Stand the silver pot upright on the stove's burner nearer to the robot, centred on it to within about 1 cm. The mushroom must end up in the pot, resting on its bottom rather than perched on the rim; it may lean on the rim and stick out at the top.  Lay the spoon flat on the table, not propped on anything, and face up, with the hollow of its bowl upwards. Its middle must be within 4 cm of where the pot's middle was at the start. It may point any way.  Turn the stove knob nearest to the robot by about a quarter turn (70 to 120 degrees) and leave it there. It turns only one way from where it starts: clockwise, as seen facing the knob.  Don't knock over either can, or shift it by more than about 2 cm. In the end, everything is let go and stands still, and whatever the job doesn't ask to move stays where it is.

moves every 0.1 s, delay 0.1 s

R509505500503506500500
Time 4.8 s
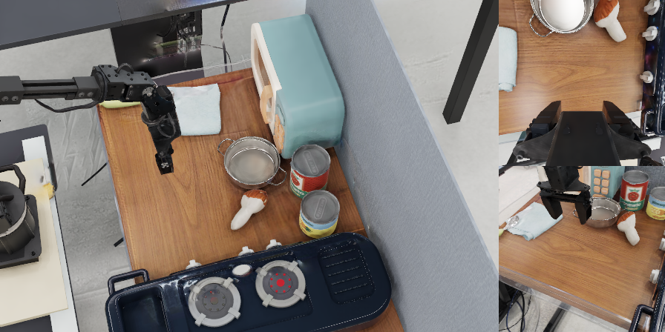C560 R465803427513598484481518597051

R520509500506511500500
R524512500508515500494
R525512498508516499494
R524511498508516500494
R525511498508516500500
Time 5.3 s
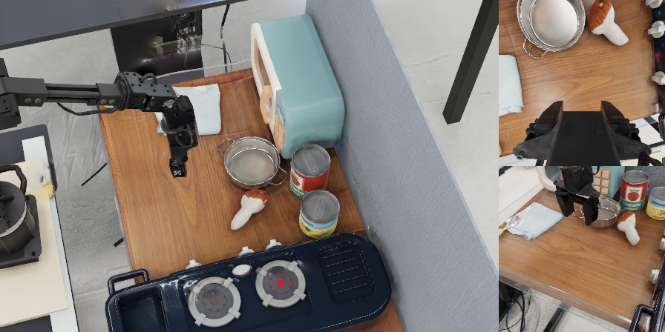C560 R472808428508599492501508600045

R525512498508516500495
R525512498508516499500
R525512498508516499494
R524511498508515500500
R516507497505509499500
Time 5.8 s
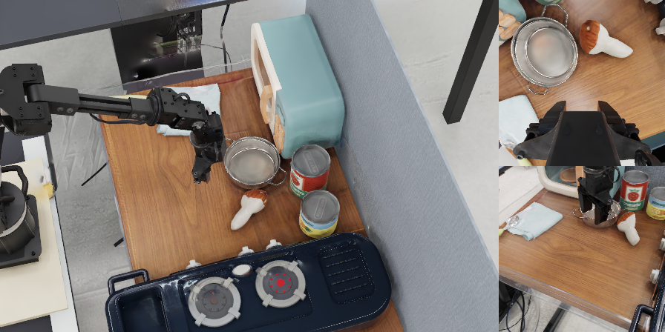C560 R483813428506600505528493596037

R515507497504508499500
R516506499505510499500
R516506498504510499500
R511504498503506499500
R511503499503505498494
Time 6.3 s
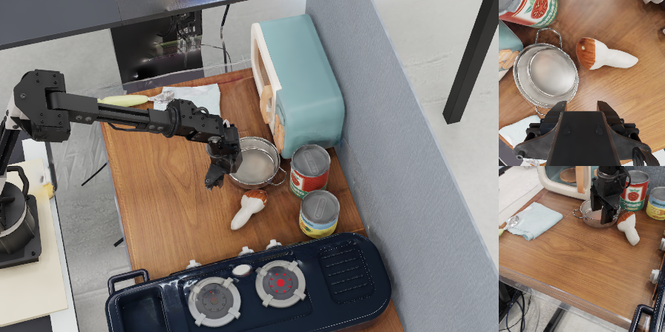C560 R489817428506599512543487589036

R510503499502505498494
R511503498502505499500
R510503498503505499500
R510503498503506499500
R509502498502505499500
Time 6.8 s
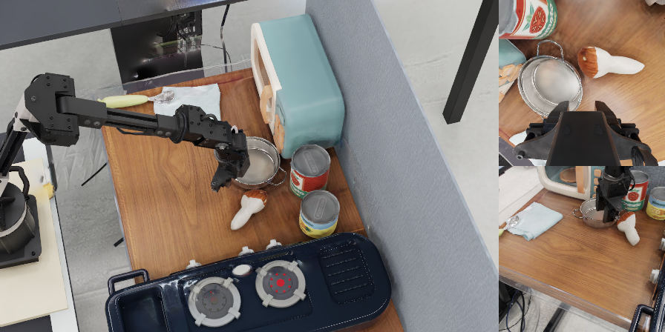C560 R492819428507598516550483585031

R507501499501503498500
R505500499
R504499499
R503499499
R503499499
R503499499
R503499499
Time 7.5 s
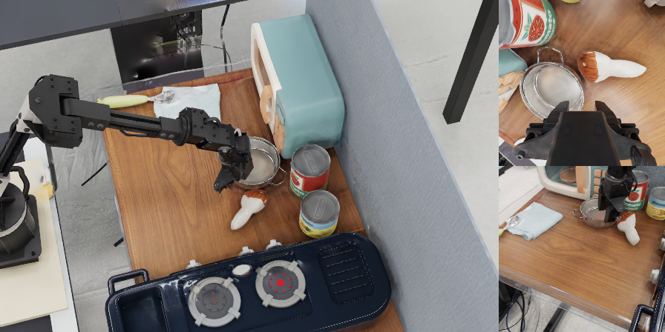C560 R494819428508598517552481583031

R502499499
hold
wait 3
R501508503
R503516506
R502518506
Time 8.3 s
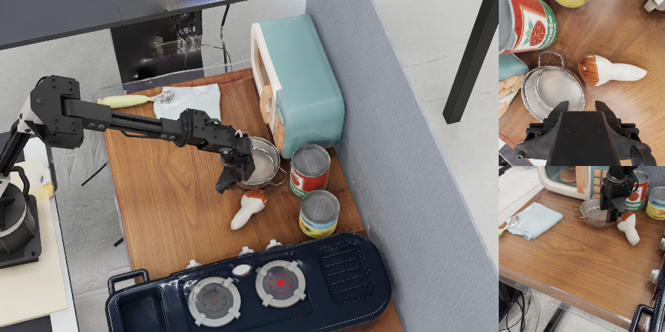C560 R495821428510598517553480582031

R501514506
R501510504
R501509504
R500506504500499500470
R499502504500499500470
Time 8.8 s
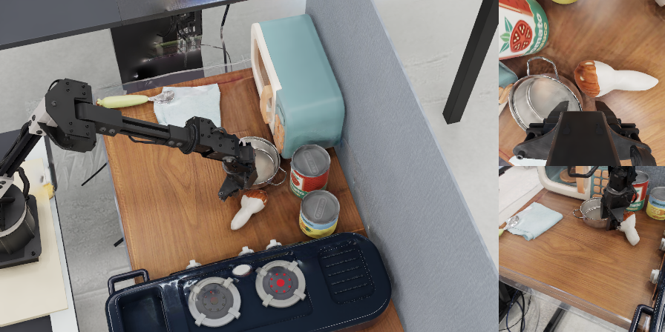C560 R496827428510598517554481582024

R500500504500499500484
R499500503500499500492
R499500502500499500492
R499500503500499501492
R493487501
R488475500
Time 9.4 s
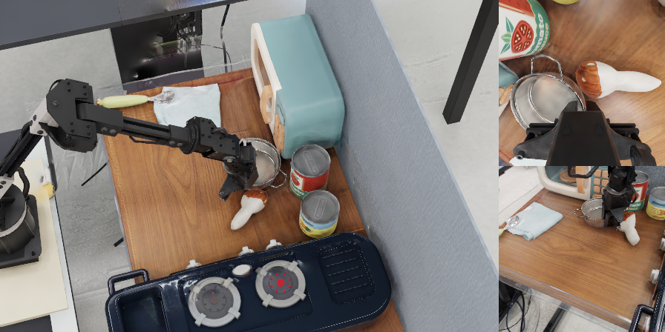C560 R496827429510598517554480582009

R489469499
R492466499
R496479499
R497491499
R497497499
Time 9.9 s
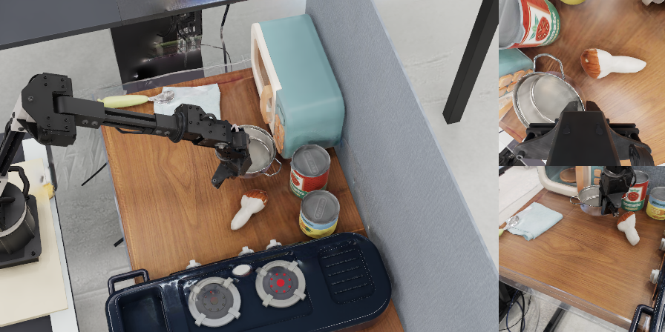C560 R493817429511598519555479581009

R498497499
R499497499
R499497499
R499497499
R499498499
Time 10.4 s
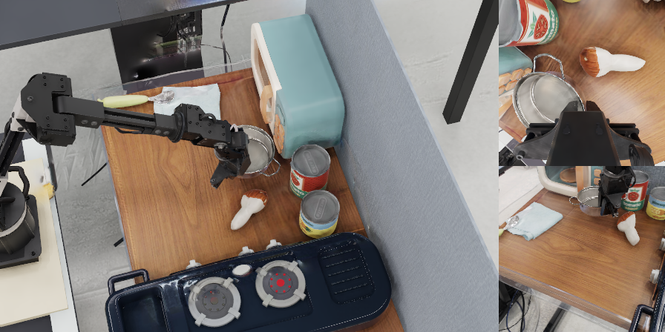C560 R493816429510598519555479581009

hold
hold
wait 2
R501492487500494500492
R503484473500488500492
R504483465500486499492
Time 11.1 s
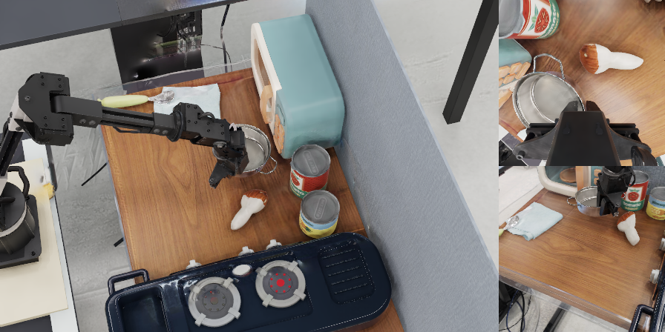C560 R491815428506598518548481586009

R506484458501487498492
R505488469501492498492
R503494469501491498492
R501497466501486499492
R502498471500491499492
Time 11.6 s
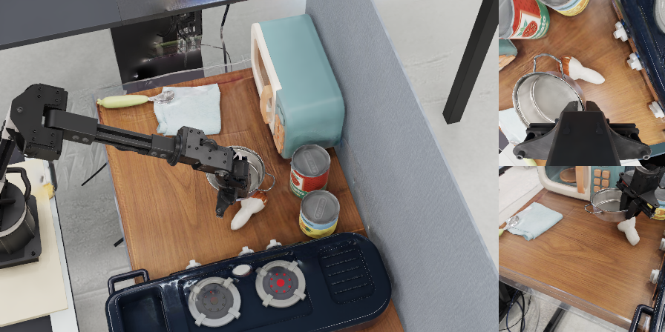C560 R491810412502598519524481595009

R503500468500492499492
R501504464501488500492
R501504468501490500492
R500504464501491500492
R500504462501487500492
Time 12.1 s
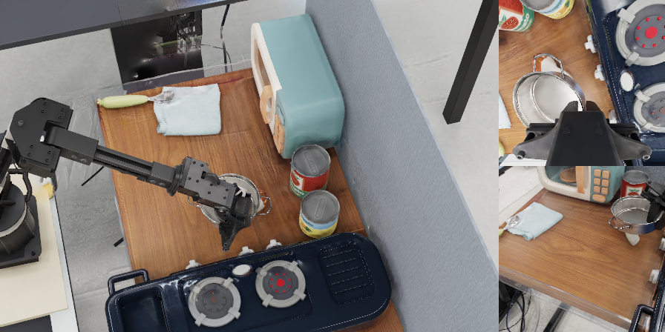C560 R491809397500598521504479598009

R501503468500490500492
R500503466500492500492
R500503463501488500492
R500504463500490500492
R499503461500490500492
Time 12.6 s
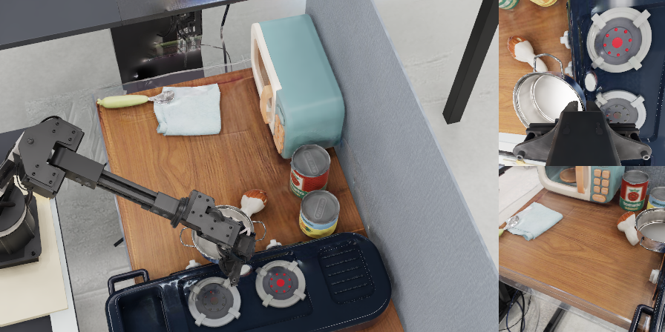C560 R491809382497598521482479596009

R499502462500487500492
R500502468500490500492
R499504473500492501492
R499504477500491500492
R500504480501492500492
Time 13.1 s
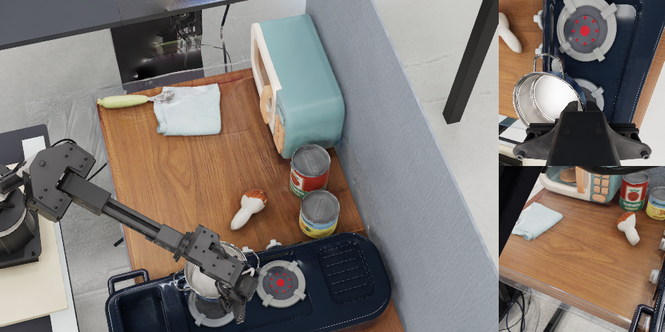C560 R491809368493598519463479590009

R499503483501494500492
R499504488500497500492
R499506493
R501508494
R501509494
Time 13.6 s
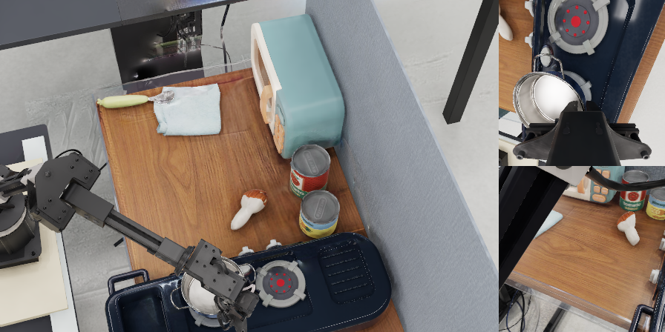C560 R491811363491598519456479587009

R501509493
R501509493
R501509493
R501506495
R501503495
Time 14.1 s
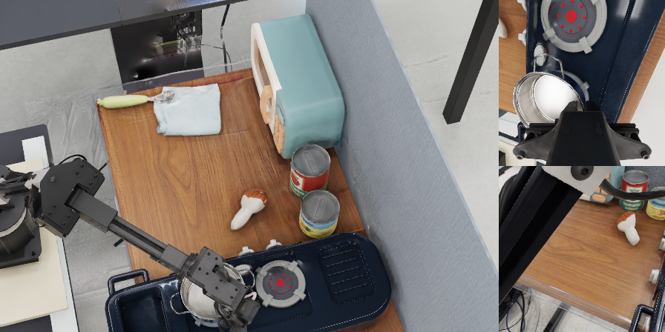C560 R490813362489597520457477587009

R501502496
R501502496
R501502496
R501502497
R501501498
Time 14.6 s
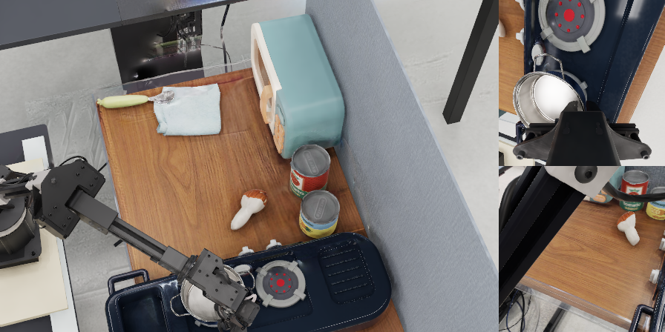C560 R491814361490597520456477587009

hold
hold
hold
R500501500500500500517
R500501500500500500517
R500501500500500500513
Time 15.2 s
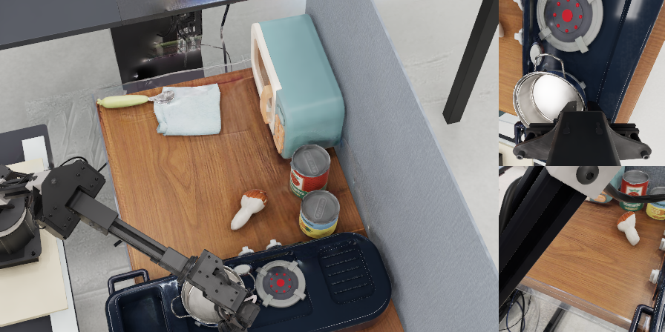C560 R491814361490598520456478587023

hold
hold
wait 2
R501481501
R503462501
R504463515500501500500
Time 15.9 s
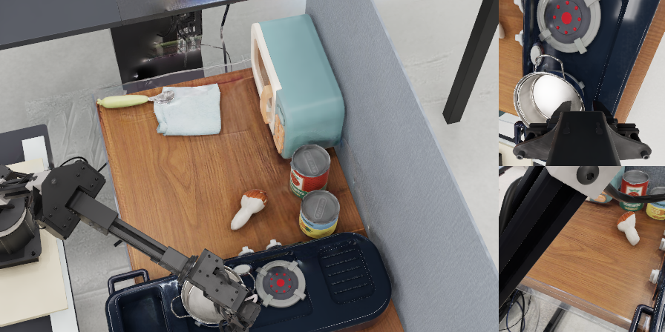C560 R492811361490598520456478587024

R504475528500502500500
R503478535501503500500
R503484533
R499489534501500501500
R496490539502503501500
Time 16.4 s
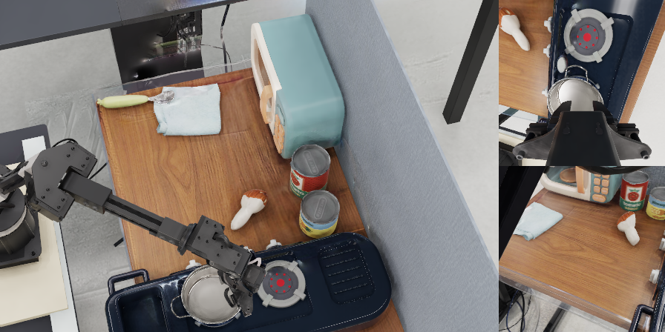C560 R493801369492598518460480589024

R495489543502503501500
R498491530
R494495530501500499500
R489498535502502499500
R486497538502503500500
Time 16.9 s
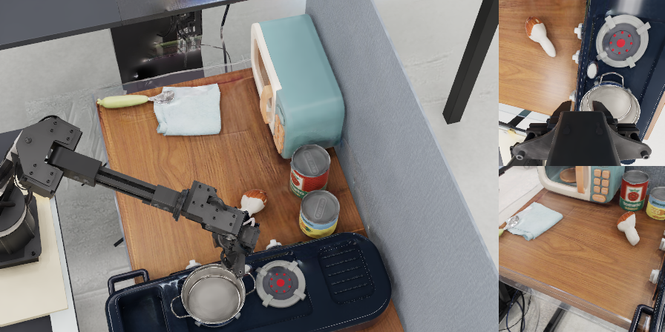C560 R490799383490598520464478591024

R492495531
R491496531501501499500
R488498535502503500500
R485498540502502500500
R490497530
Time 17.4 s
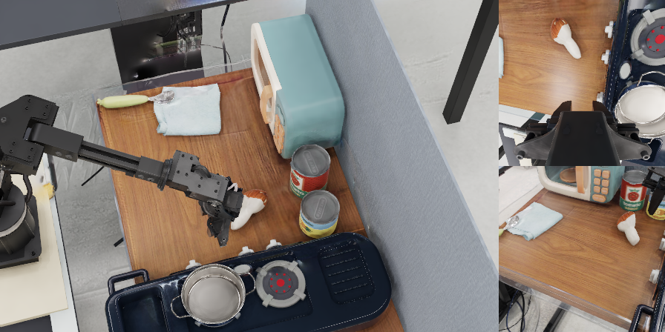C560 R484798397491597521469477592024

R489497530502501500500
R488498535502503500500
R485498540501502500500
R489497531
R488498530502501500500
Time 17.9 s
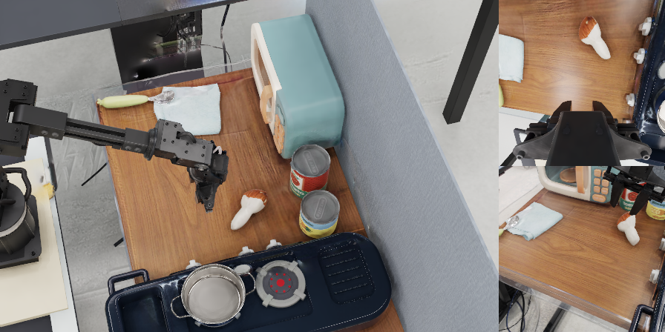C560 R479798412491597521471477593024

R487499535502503500500
R484499540502502500500
R488498530
R487498529501501501500
R486499534502503501500
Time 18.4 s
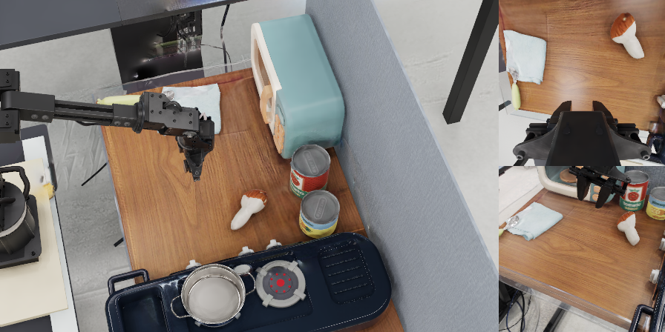C560 R475798425492597522475477594024

R483499540502502500500
R486499531
R486498529501500500500
R485499534502503501500
R482499539
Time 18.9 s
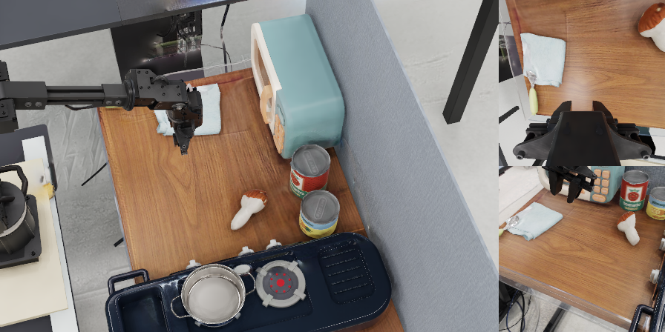C560 R470798438494597523481476595024

R485499530502500501500
R486501528501501500500
R485503533501503500500
R481504539502502501500
R484504528
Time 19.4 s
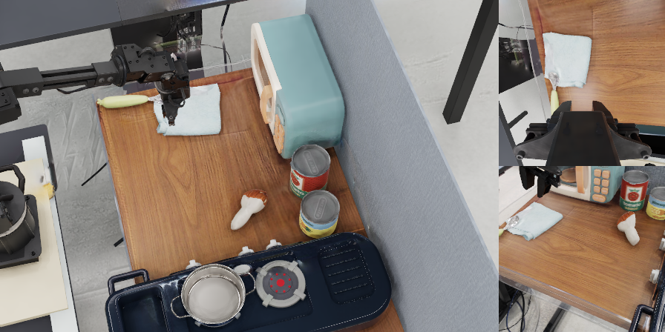C560 R465799453496597524485475596024

R484509524501501501500
R481518526501503501500
R475523528501502502500
R479516520500501503500
R481519515500501503505
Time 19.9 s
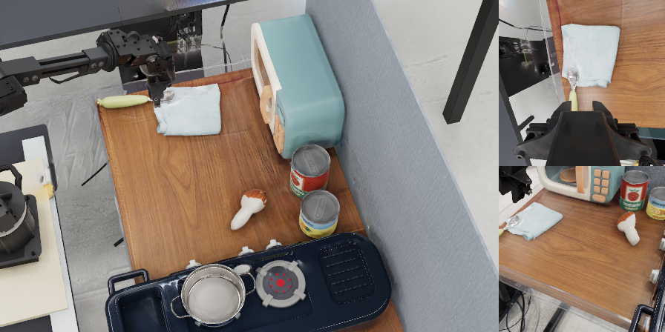C560 R458804465498596526488474596024

R482525513501502502505
R480527511500502503500
R482522509499502503500
R487514507
R489512506500501502500
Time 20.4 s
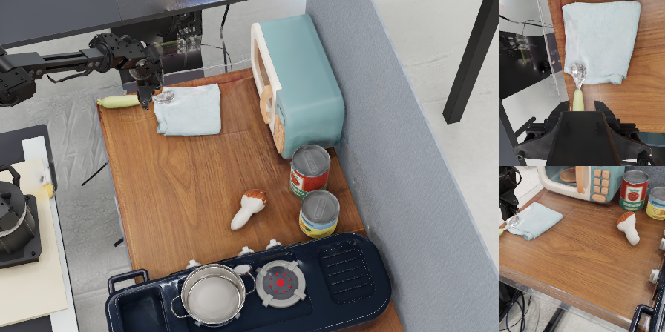C560 R453814470498596527490473596029

R490512505
R490511504500502502500
R490510504
R491508504
R491508504
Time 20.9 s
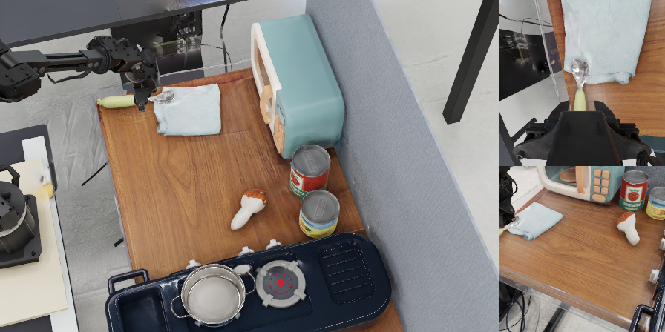C560 R451818472499596527492473596029

R491509503
R491509502500502502500
R492506502
R493502502
R495501502
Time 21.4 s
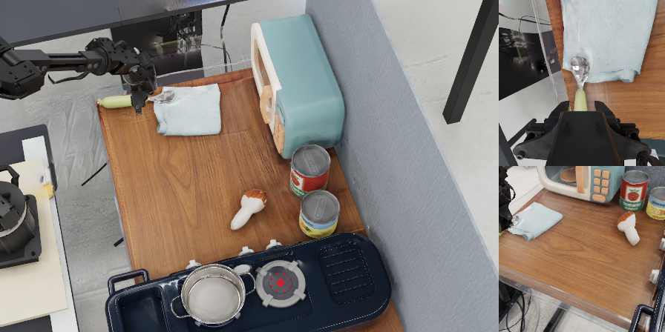C560 R449821472499596527492473596029

R495501501
R495502501
R495501501
R496501501
R497501500
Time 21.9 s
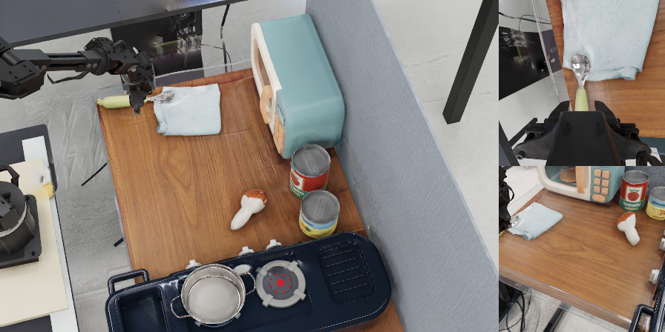C560 R448821473498596527493473596029

R499500500
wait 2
R499508502
R497516504
R497517503
R498514502
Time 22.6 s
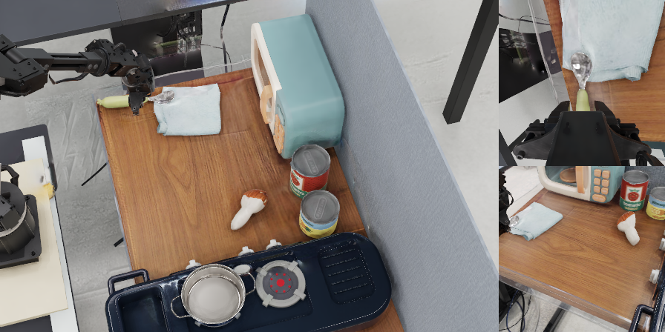C560 R447825474498596527496472596029

R500511503
R501509504
R500506503500499500478
R501502502500499500478
R502500501501499499488
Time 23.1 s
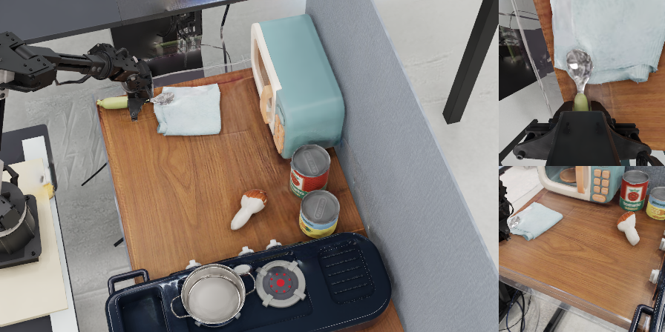C560 R446829474496596526497473596020

R501500501500499499488
R501500501500499499488
R505487496
R508473492
R509469491
R511467493
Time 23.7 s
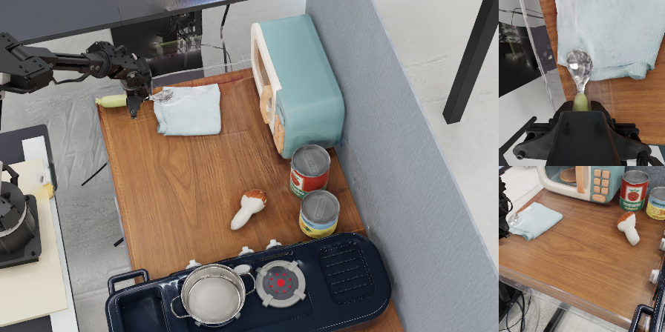C560 R446825473496596527494473596020

R508479496
R505491497
R503496498
R503497498
R503497498
R503497497
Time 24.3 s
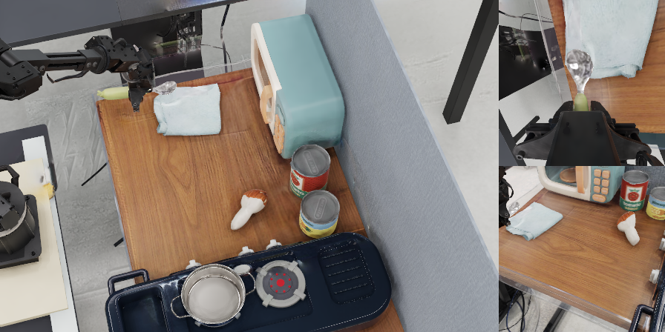C560 R448819473496596528494472596020

R502497498
R502498499
hold
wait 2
R500501487500502500490
R501503473500504500490
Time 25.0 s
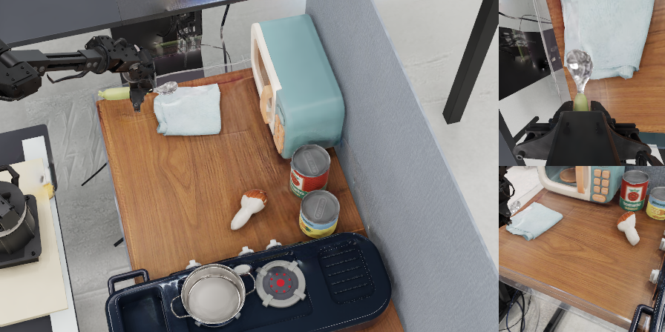C560 R449819472497596528495472596020

R505503464500507500490
R509504462500507500490
R511502465501507500490
R517503469501508500490
R522505471501508500490
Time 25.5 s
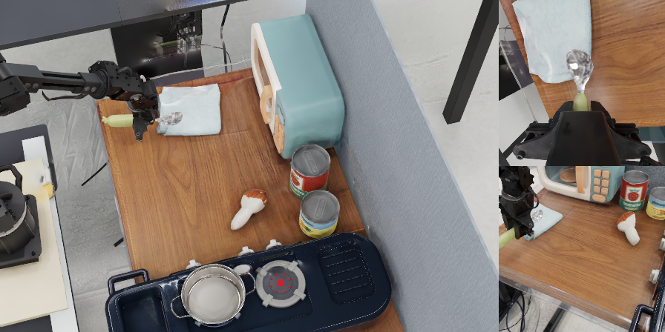C560 R453819455498597526502474597020

R523506472501508500490
R525506475501508500490
R528506477501508500490
R529506479501507501490
R532506481501507501490
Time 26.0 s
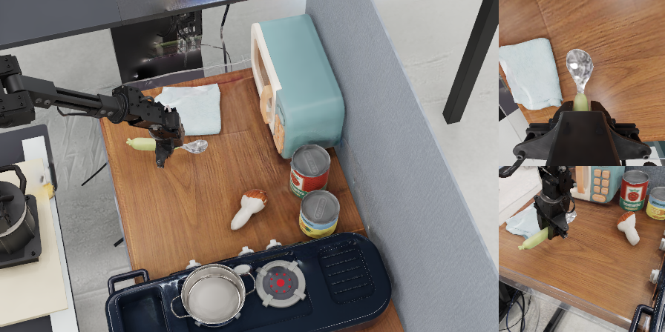C560 R465820443504596527513473595020

R532506484500507501490
R531507486500506501490
R533506493500507501490
R534507498500507501490
R533507501500505501490
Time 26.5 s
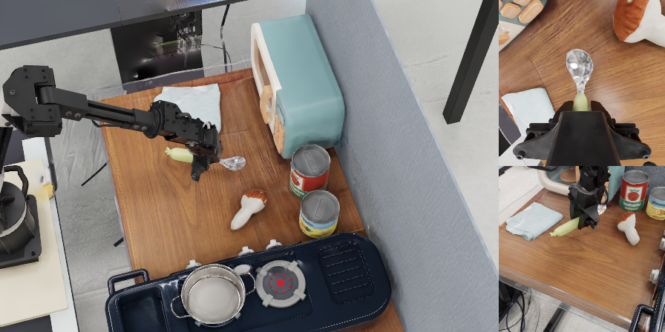C560 R484821438508596528525471592020

R517507500500502502490
R513510503500503502490
R514510505499503501490
R515510506499502501490
R511509507500502501490
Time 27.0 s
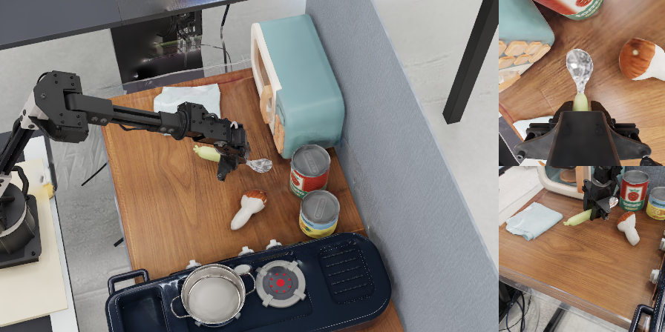C560 R494823439510596527531471590020

R505508505
R502509502
R503510501
R503511501
R503511501
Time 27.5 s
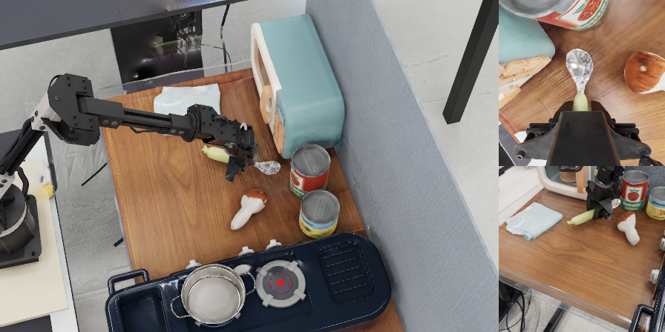C560 R496825439509596527533471590020

R503510501
R503510502
R501508502
R500506502500499501514
R500504501500499501511
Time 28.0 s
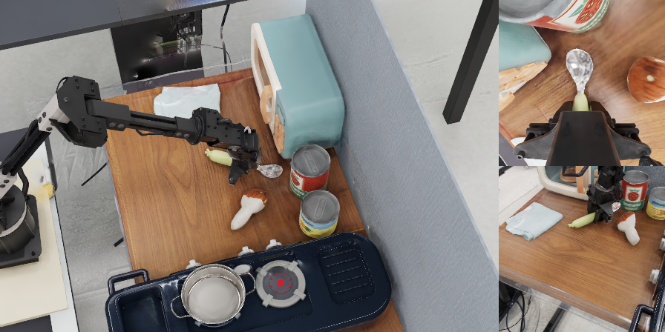C560 R497828439508596527533472590022

R500503501500499500507
R499504501
R499504501
R498504501
R498503501
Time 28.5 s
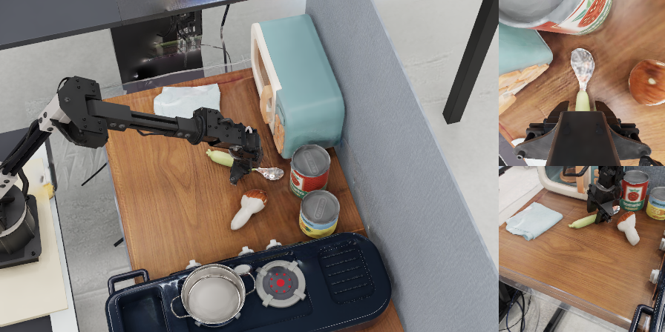C560 R498828440509596527533472590030

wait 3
R497486496
R495472491
R497472491499494499500
R502474490498489498500
R503479488497486498500
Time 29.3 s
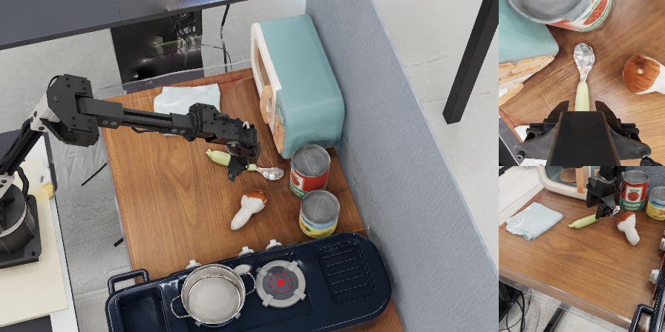C560 R496822438506596527527473592030

R503481487496483498500
R503480486496483497500
R503482486496483497500
R502484486496482497505
R502486486496483497505
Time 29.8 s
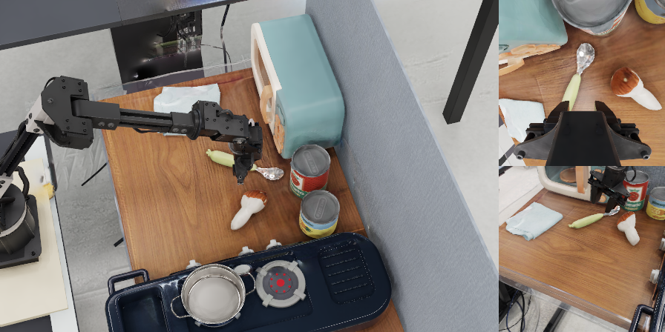C560 R496816432500598522495478597031

R502489486495483498505
R503491486495483498500
R502495487496483498500
R501499487496483498500
R501502485496483498500
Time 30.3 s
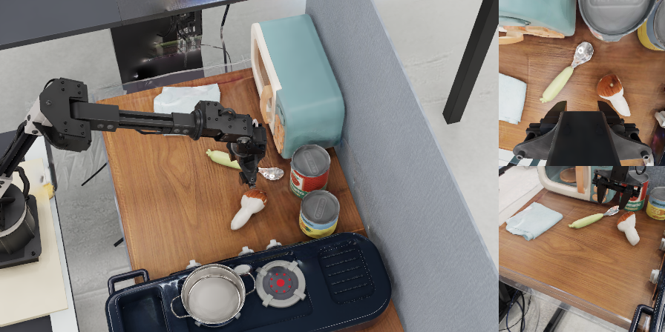C560 R496813427498599515462485591036

R501504484496483498500
R500506483495483499505
R500508483495483499505
R500508484496484498500
R500508485496487499500
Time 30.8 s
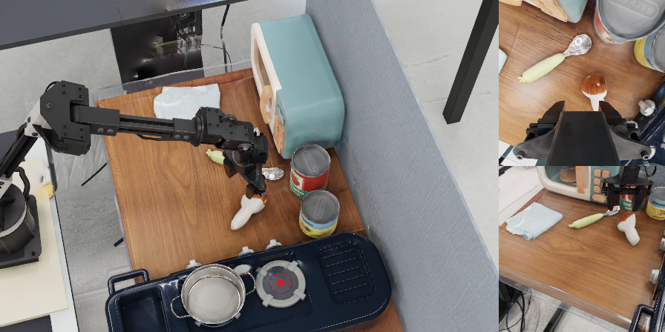C560 R497813420498600508433493574041

R501507487497490499500
R501506489498492499500
R500505490498493499500
R500506491497494500500
R500505491497494500500
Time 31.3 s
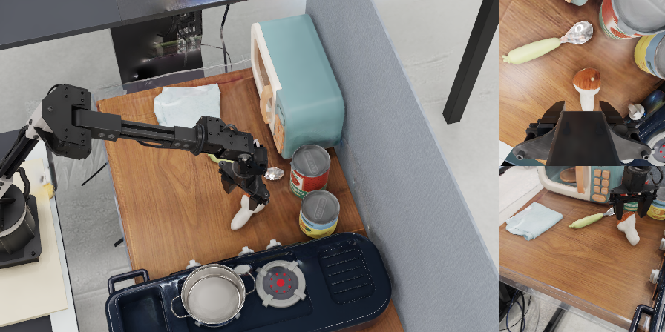C560 R497816415499600503420497560041

R500506491498494499500
R501504493499496499500
R500502495
R500501497
R500500498
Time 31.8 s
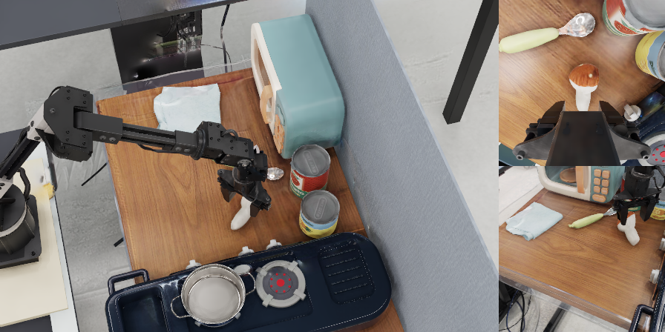C560 R497818414499600502416498555041

R500500498
R500500498
R500500498
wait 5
R501510500
R500522500
R498526500
R497525500
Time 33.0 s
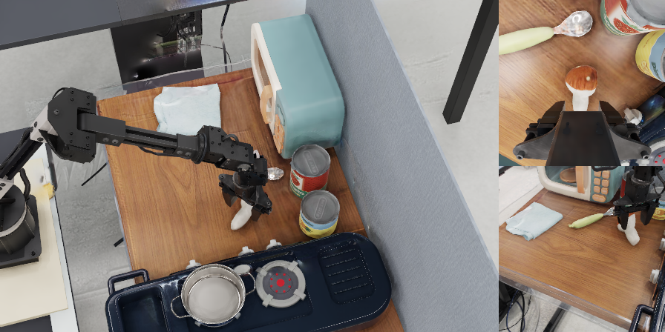C560 R498822413500600501416499555041

R499518500
R498515500
R499508500500500501466
R499504501500500501466
R499501501500500500479
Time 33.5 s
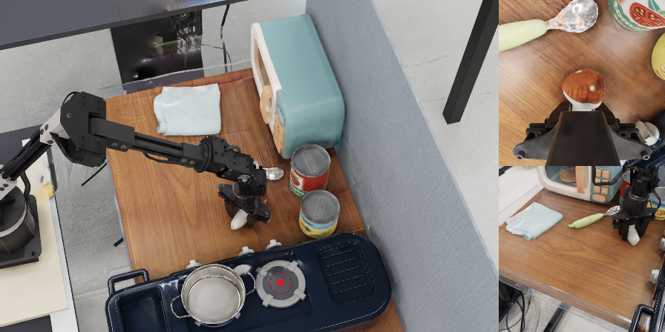C560 R497829413499600501417499555023

R500500500500500500490
R500501500500500500490
R500501500500500500490
R501486500
R502472501
R502469501
R504469501
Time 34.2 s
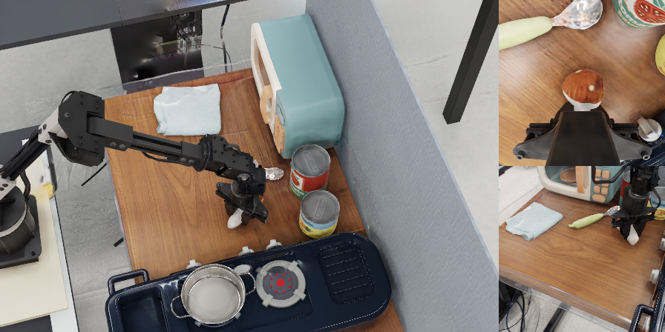C560 R496827413497600501417497555017

R503480501
R502490501
R501495501
R501495501
R500496501
R501496501
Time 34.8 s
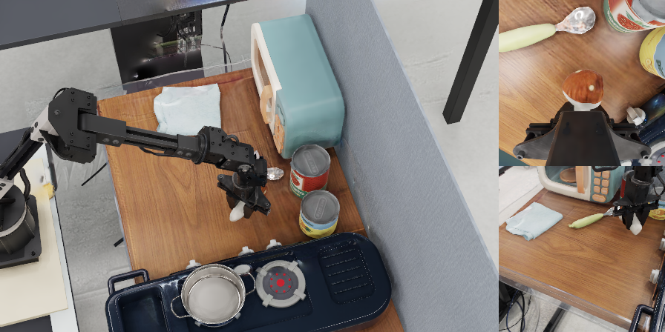C560 R497821413498600501417498555017

R501496501
R500498501
R501498501
hold
hold
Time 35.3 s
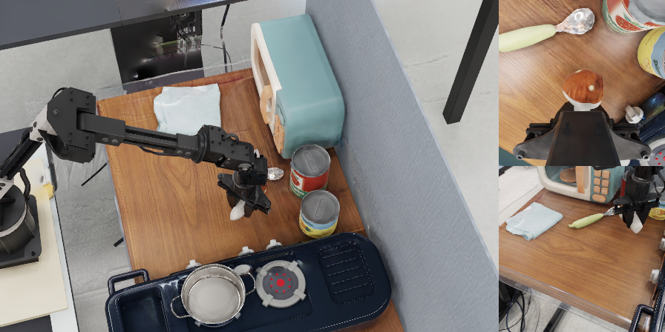C560 R497820413499600501416498555017

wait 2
R494494487500502500490
R489489475500504500490
R488482467500506500490
R488482464500507500490
R488483465500507500490
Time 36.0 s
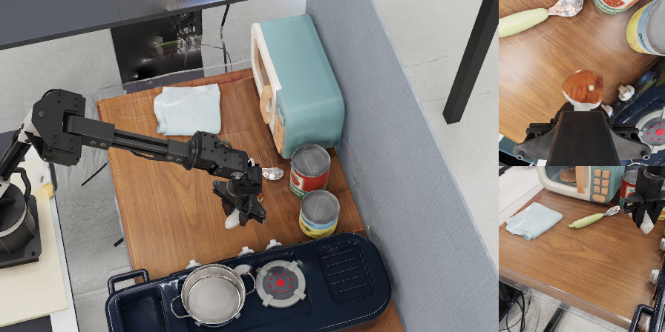C560 R495814405500600501419499559017

R488483465500506500490
R488484465500506501490
R488485465500506501490
R492492478500504500490
R492493476500504500490
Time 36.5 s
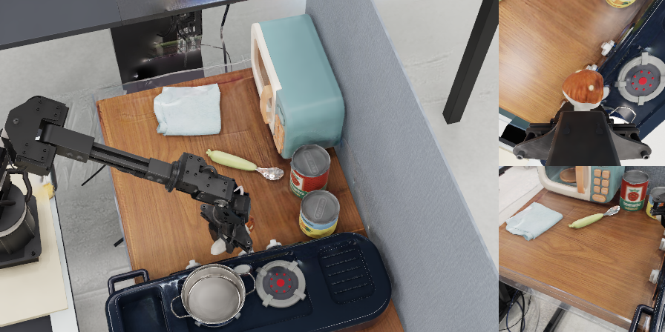C560 R490806389500600501425499566017

R490492470500505501490
R489490465500506500490
R493494475500504500490
R493502475500505500490
R493508471500505500490
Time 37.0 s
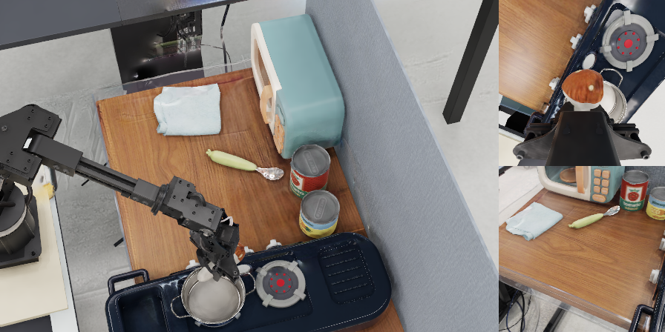C560 R486803377499600502430498572017

R493509474500504500490
R494515481500504500490
R497521492
R498522497
R497518499
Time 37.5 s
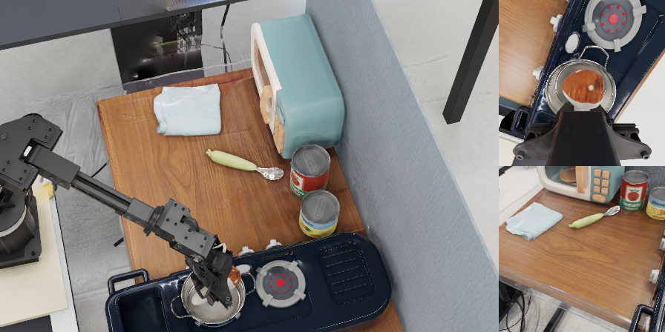C560 R484807368500600501434499575017

R498515500
R499514500
R498514500
R498513500
R499512500
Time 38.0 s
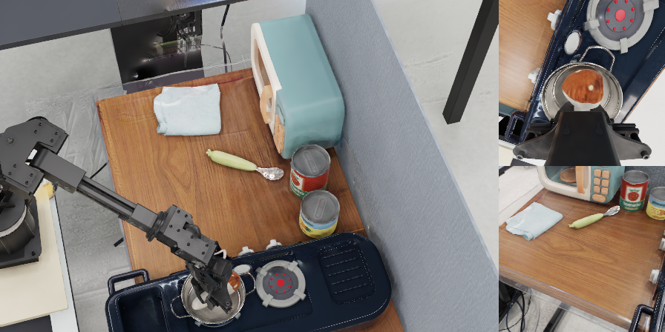C560 R484812369500600501434499575017

R499512499
R498511499
R498508499500500500520
R499506500500500500520
R499505500500500500514
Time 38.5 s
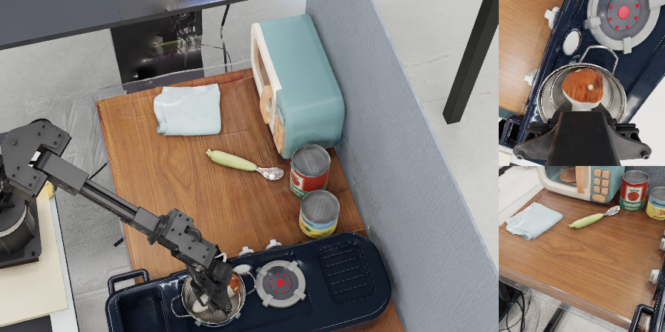C560 R484814369500600501434499575028

R499504500
R499505500
R499503500
R499502499
hold
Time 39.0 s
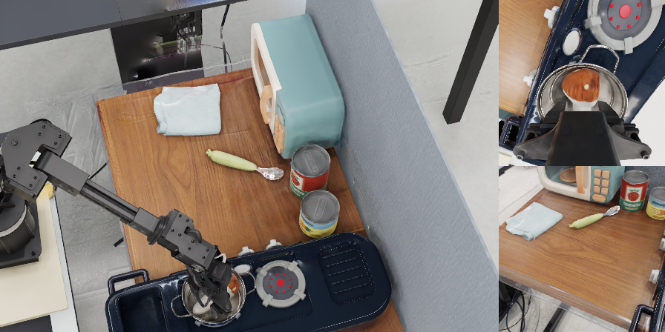C560 R484815369500600501434499575036

hold
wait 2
R501481501
R502461502
R501448510497502498500
R504437517492505494500
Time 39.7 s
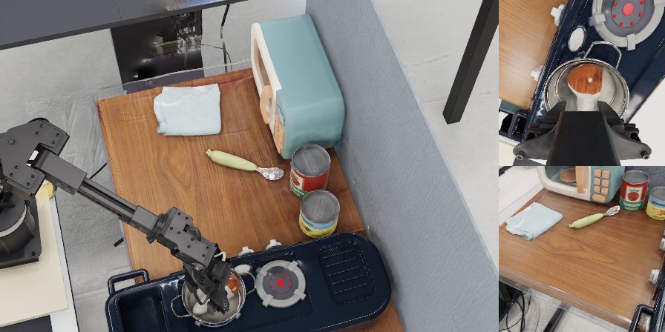C560 R483810369498600502435497576036

R501438527490507493494
R501442535489506492494
R499458538489506492492
R497472539488506492495
R497483532491504494500
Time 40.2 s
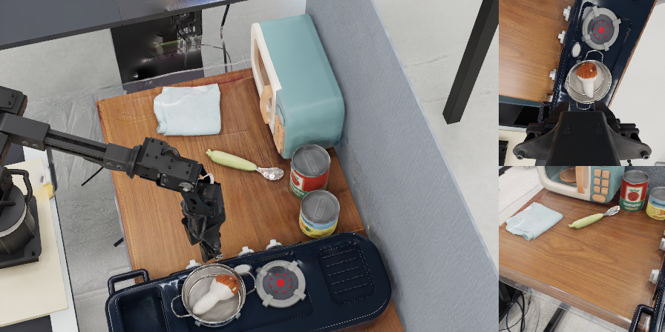C560 R483785380507598482448519583028

R498503528493503495495
R499520525492505495495
R499525524492504496500
R499527521493503496500
R499531517493504496500
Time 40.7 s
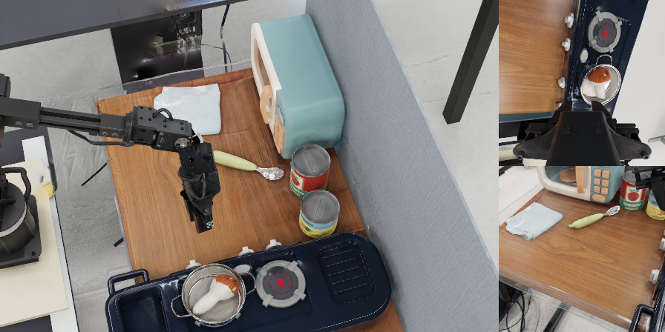C560 R482790391512593466460536584022

R498534515494504497500
R499526512496501499500
R498527508495502499493
R500529506494505496493
R499532507494504498500
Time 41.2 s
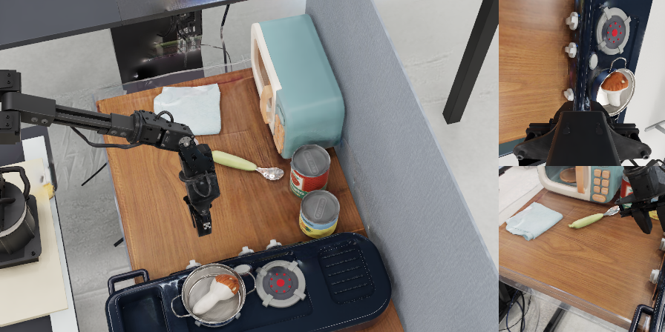C560 R481804394515588455470548583017

R499527506495502499500
R499517505497501499500
R499512501498501499500
R501510497498502498500
R500510496
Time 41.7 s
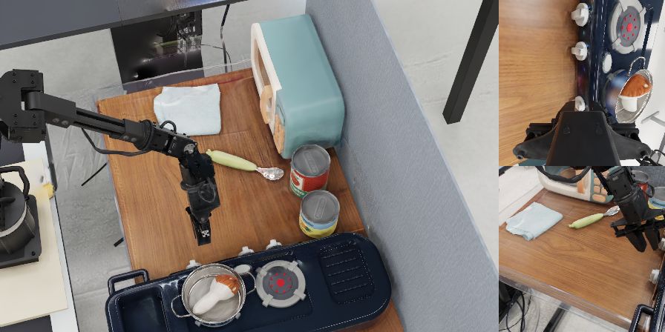C560 R481814395515584448475554580015

R500509496498502499500
R500507497
R500507498499501499500
R500507497498501499500
R500506496
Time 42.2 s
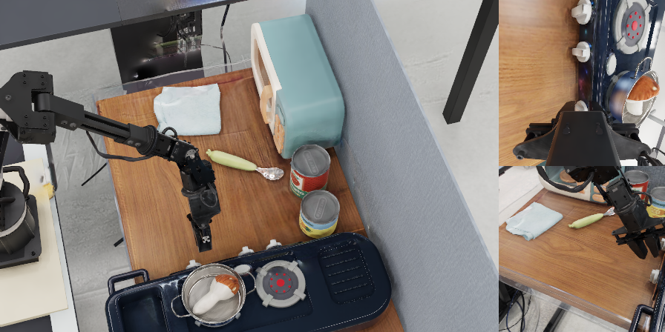C560 R481818393516582445477557578015

R500504497
R500502499
hold
hold
hold
hold
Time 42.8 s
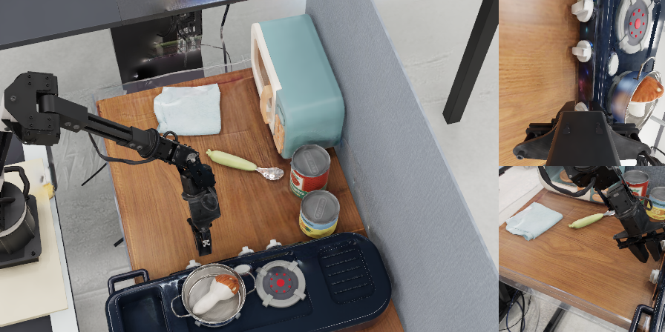C560 R481820393516581444477558578015

R499507499
R499514498
R493510497
R489502495
R488498495
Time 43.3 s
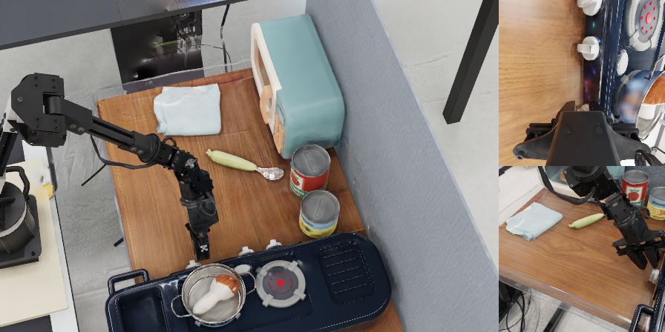C560 R480824392516581444476558578015

R487498495
R490498496
R492500497
R493501498
R494501498
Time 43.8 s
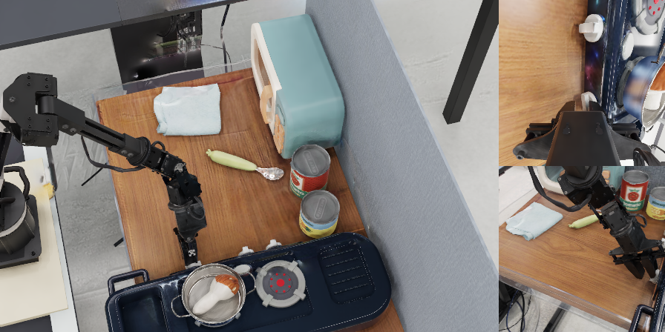C560 R475824390515581444476558578015

R497502499
R498504499
R497506499
R498505499
R498504499
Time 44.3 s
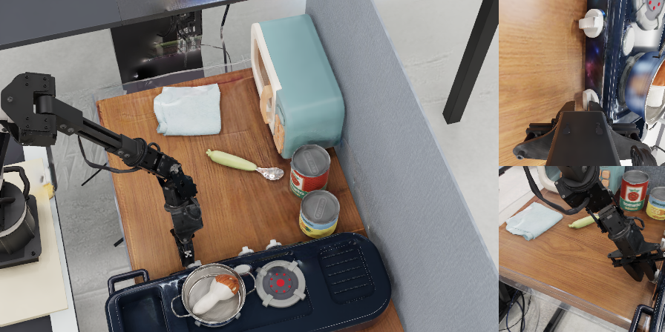C560 R474825390517581443478559578015

R499503499
R498504499
R498503499
R498503499
R498504499
R498503499
R499503499
R499503500
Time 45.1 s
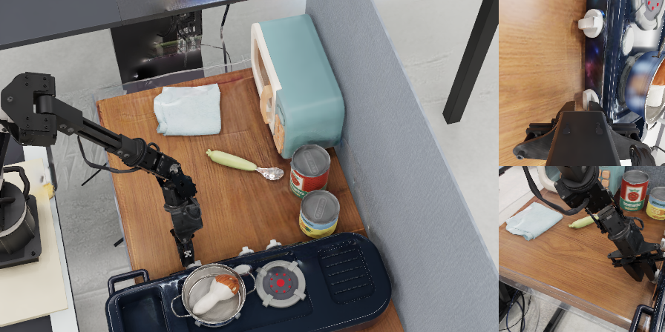C560 R474825390517581443478559577015

R498503499
R498503499
R499503500
R499503500
R497488507
R495472515
R494458527
R495450536
R496458535
R498465529501499497500
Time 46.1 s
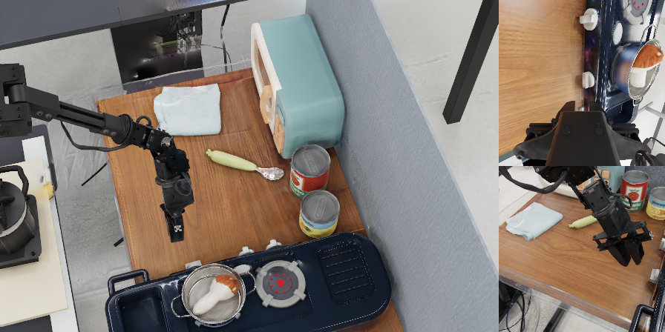C560 R470813398513581443477559578015

R498479517
R500489509
R500495504
R500496504
R499496504
R499495504
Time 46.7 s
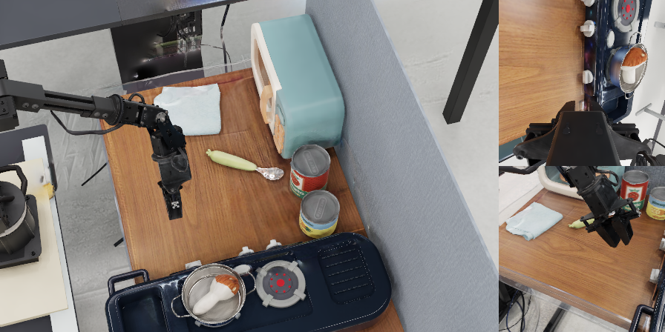C560 R470807403515581443478559578015

R501496503
R500498502
hold
hold
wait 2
R500500500500500500536
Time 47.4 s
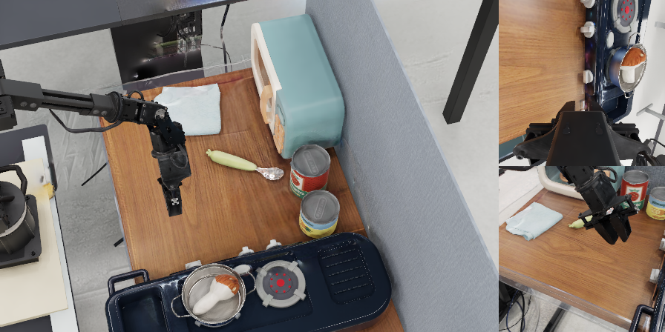C560 R470806404515581443478559578015

R500500499500500500536
R500500500500500500523
R500500500500500500505
hold
hold
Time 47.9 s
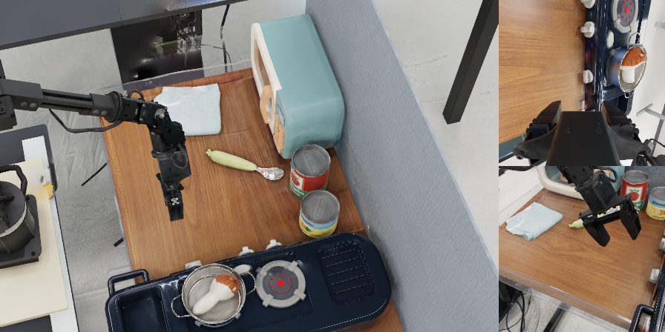C560 R470806404515581443478559578051

hold
hold
hold
hold
hold
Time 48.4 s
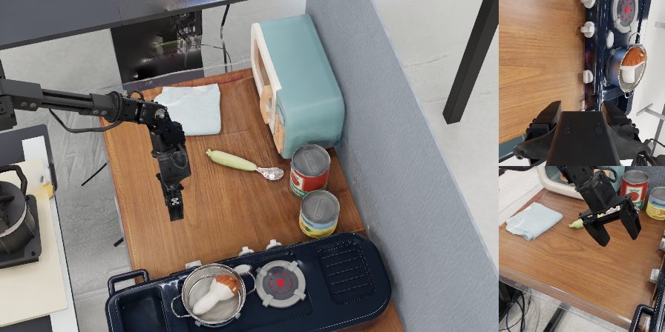C560 R470806404515581443478559578051

hold
hold
hold
hold
hold
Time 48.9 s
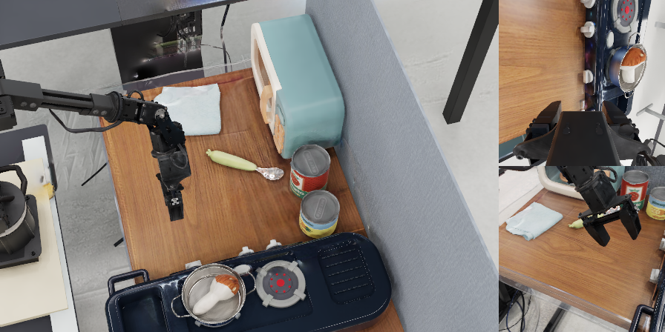C560 R470806404515581443478559578051

done
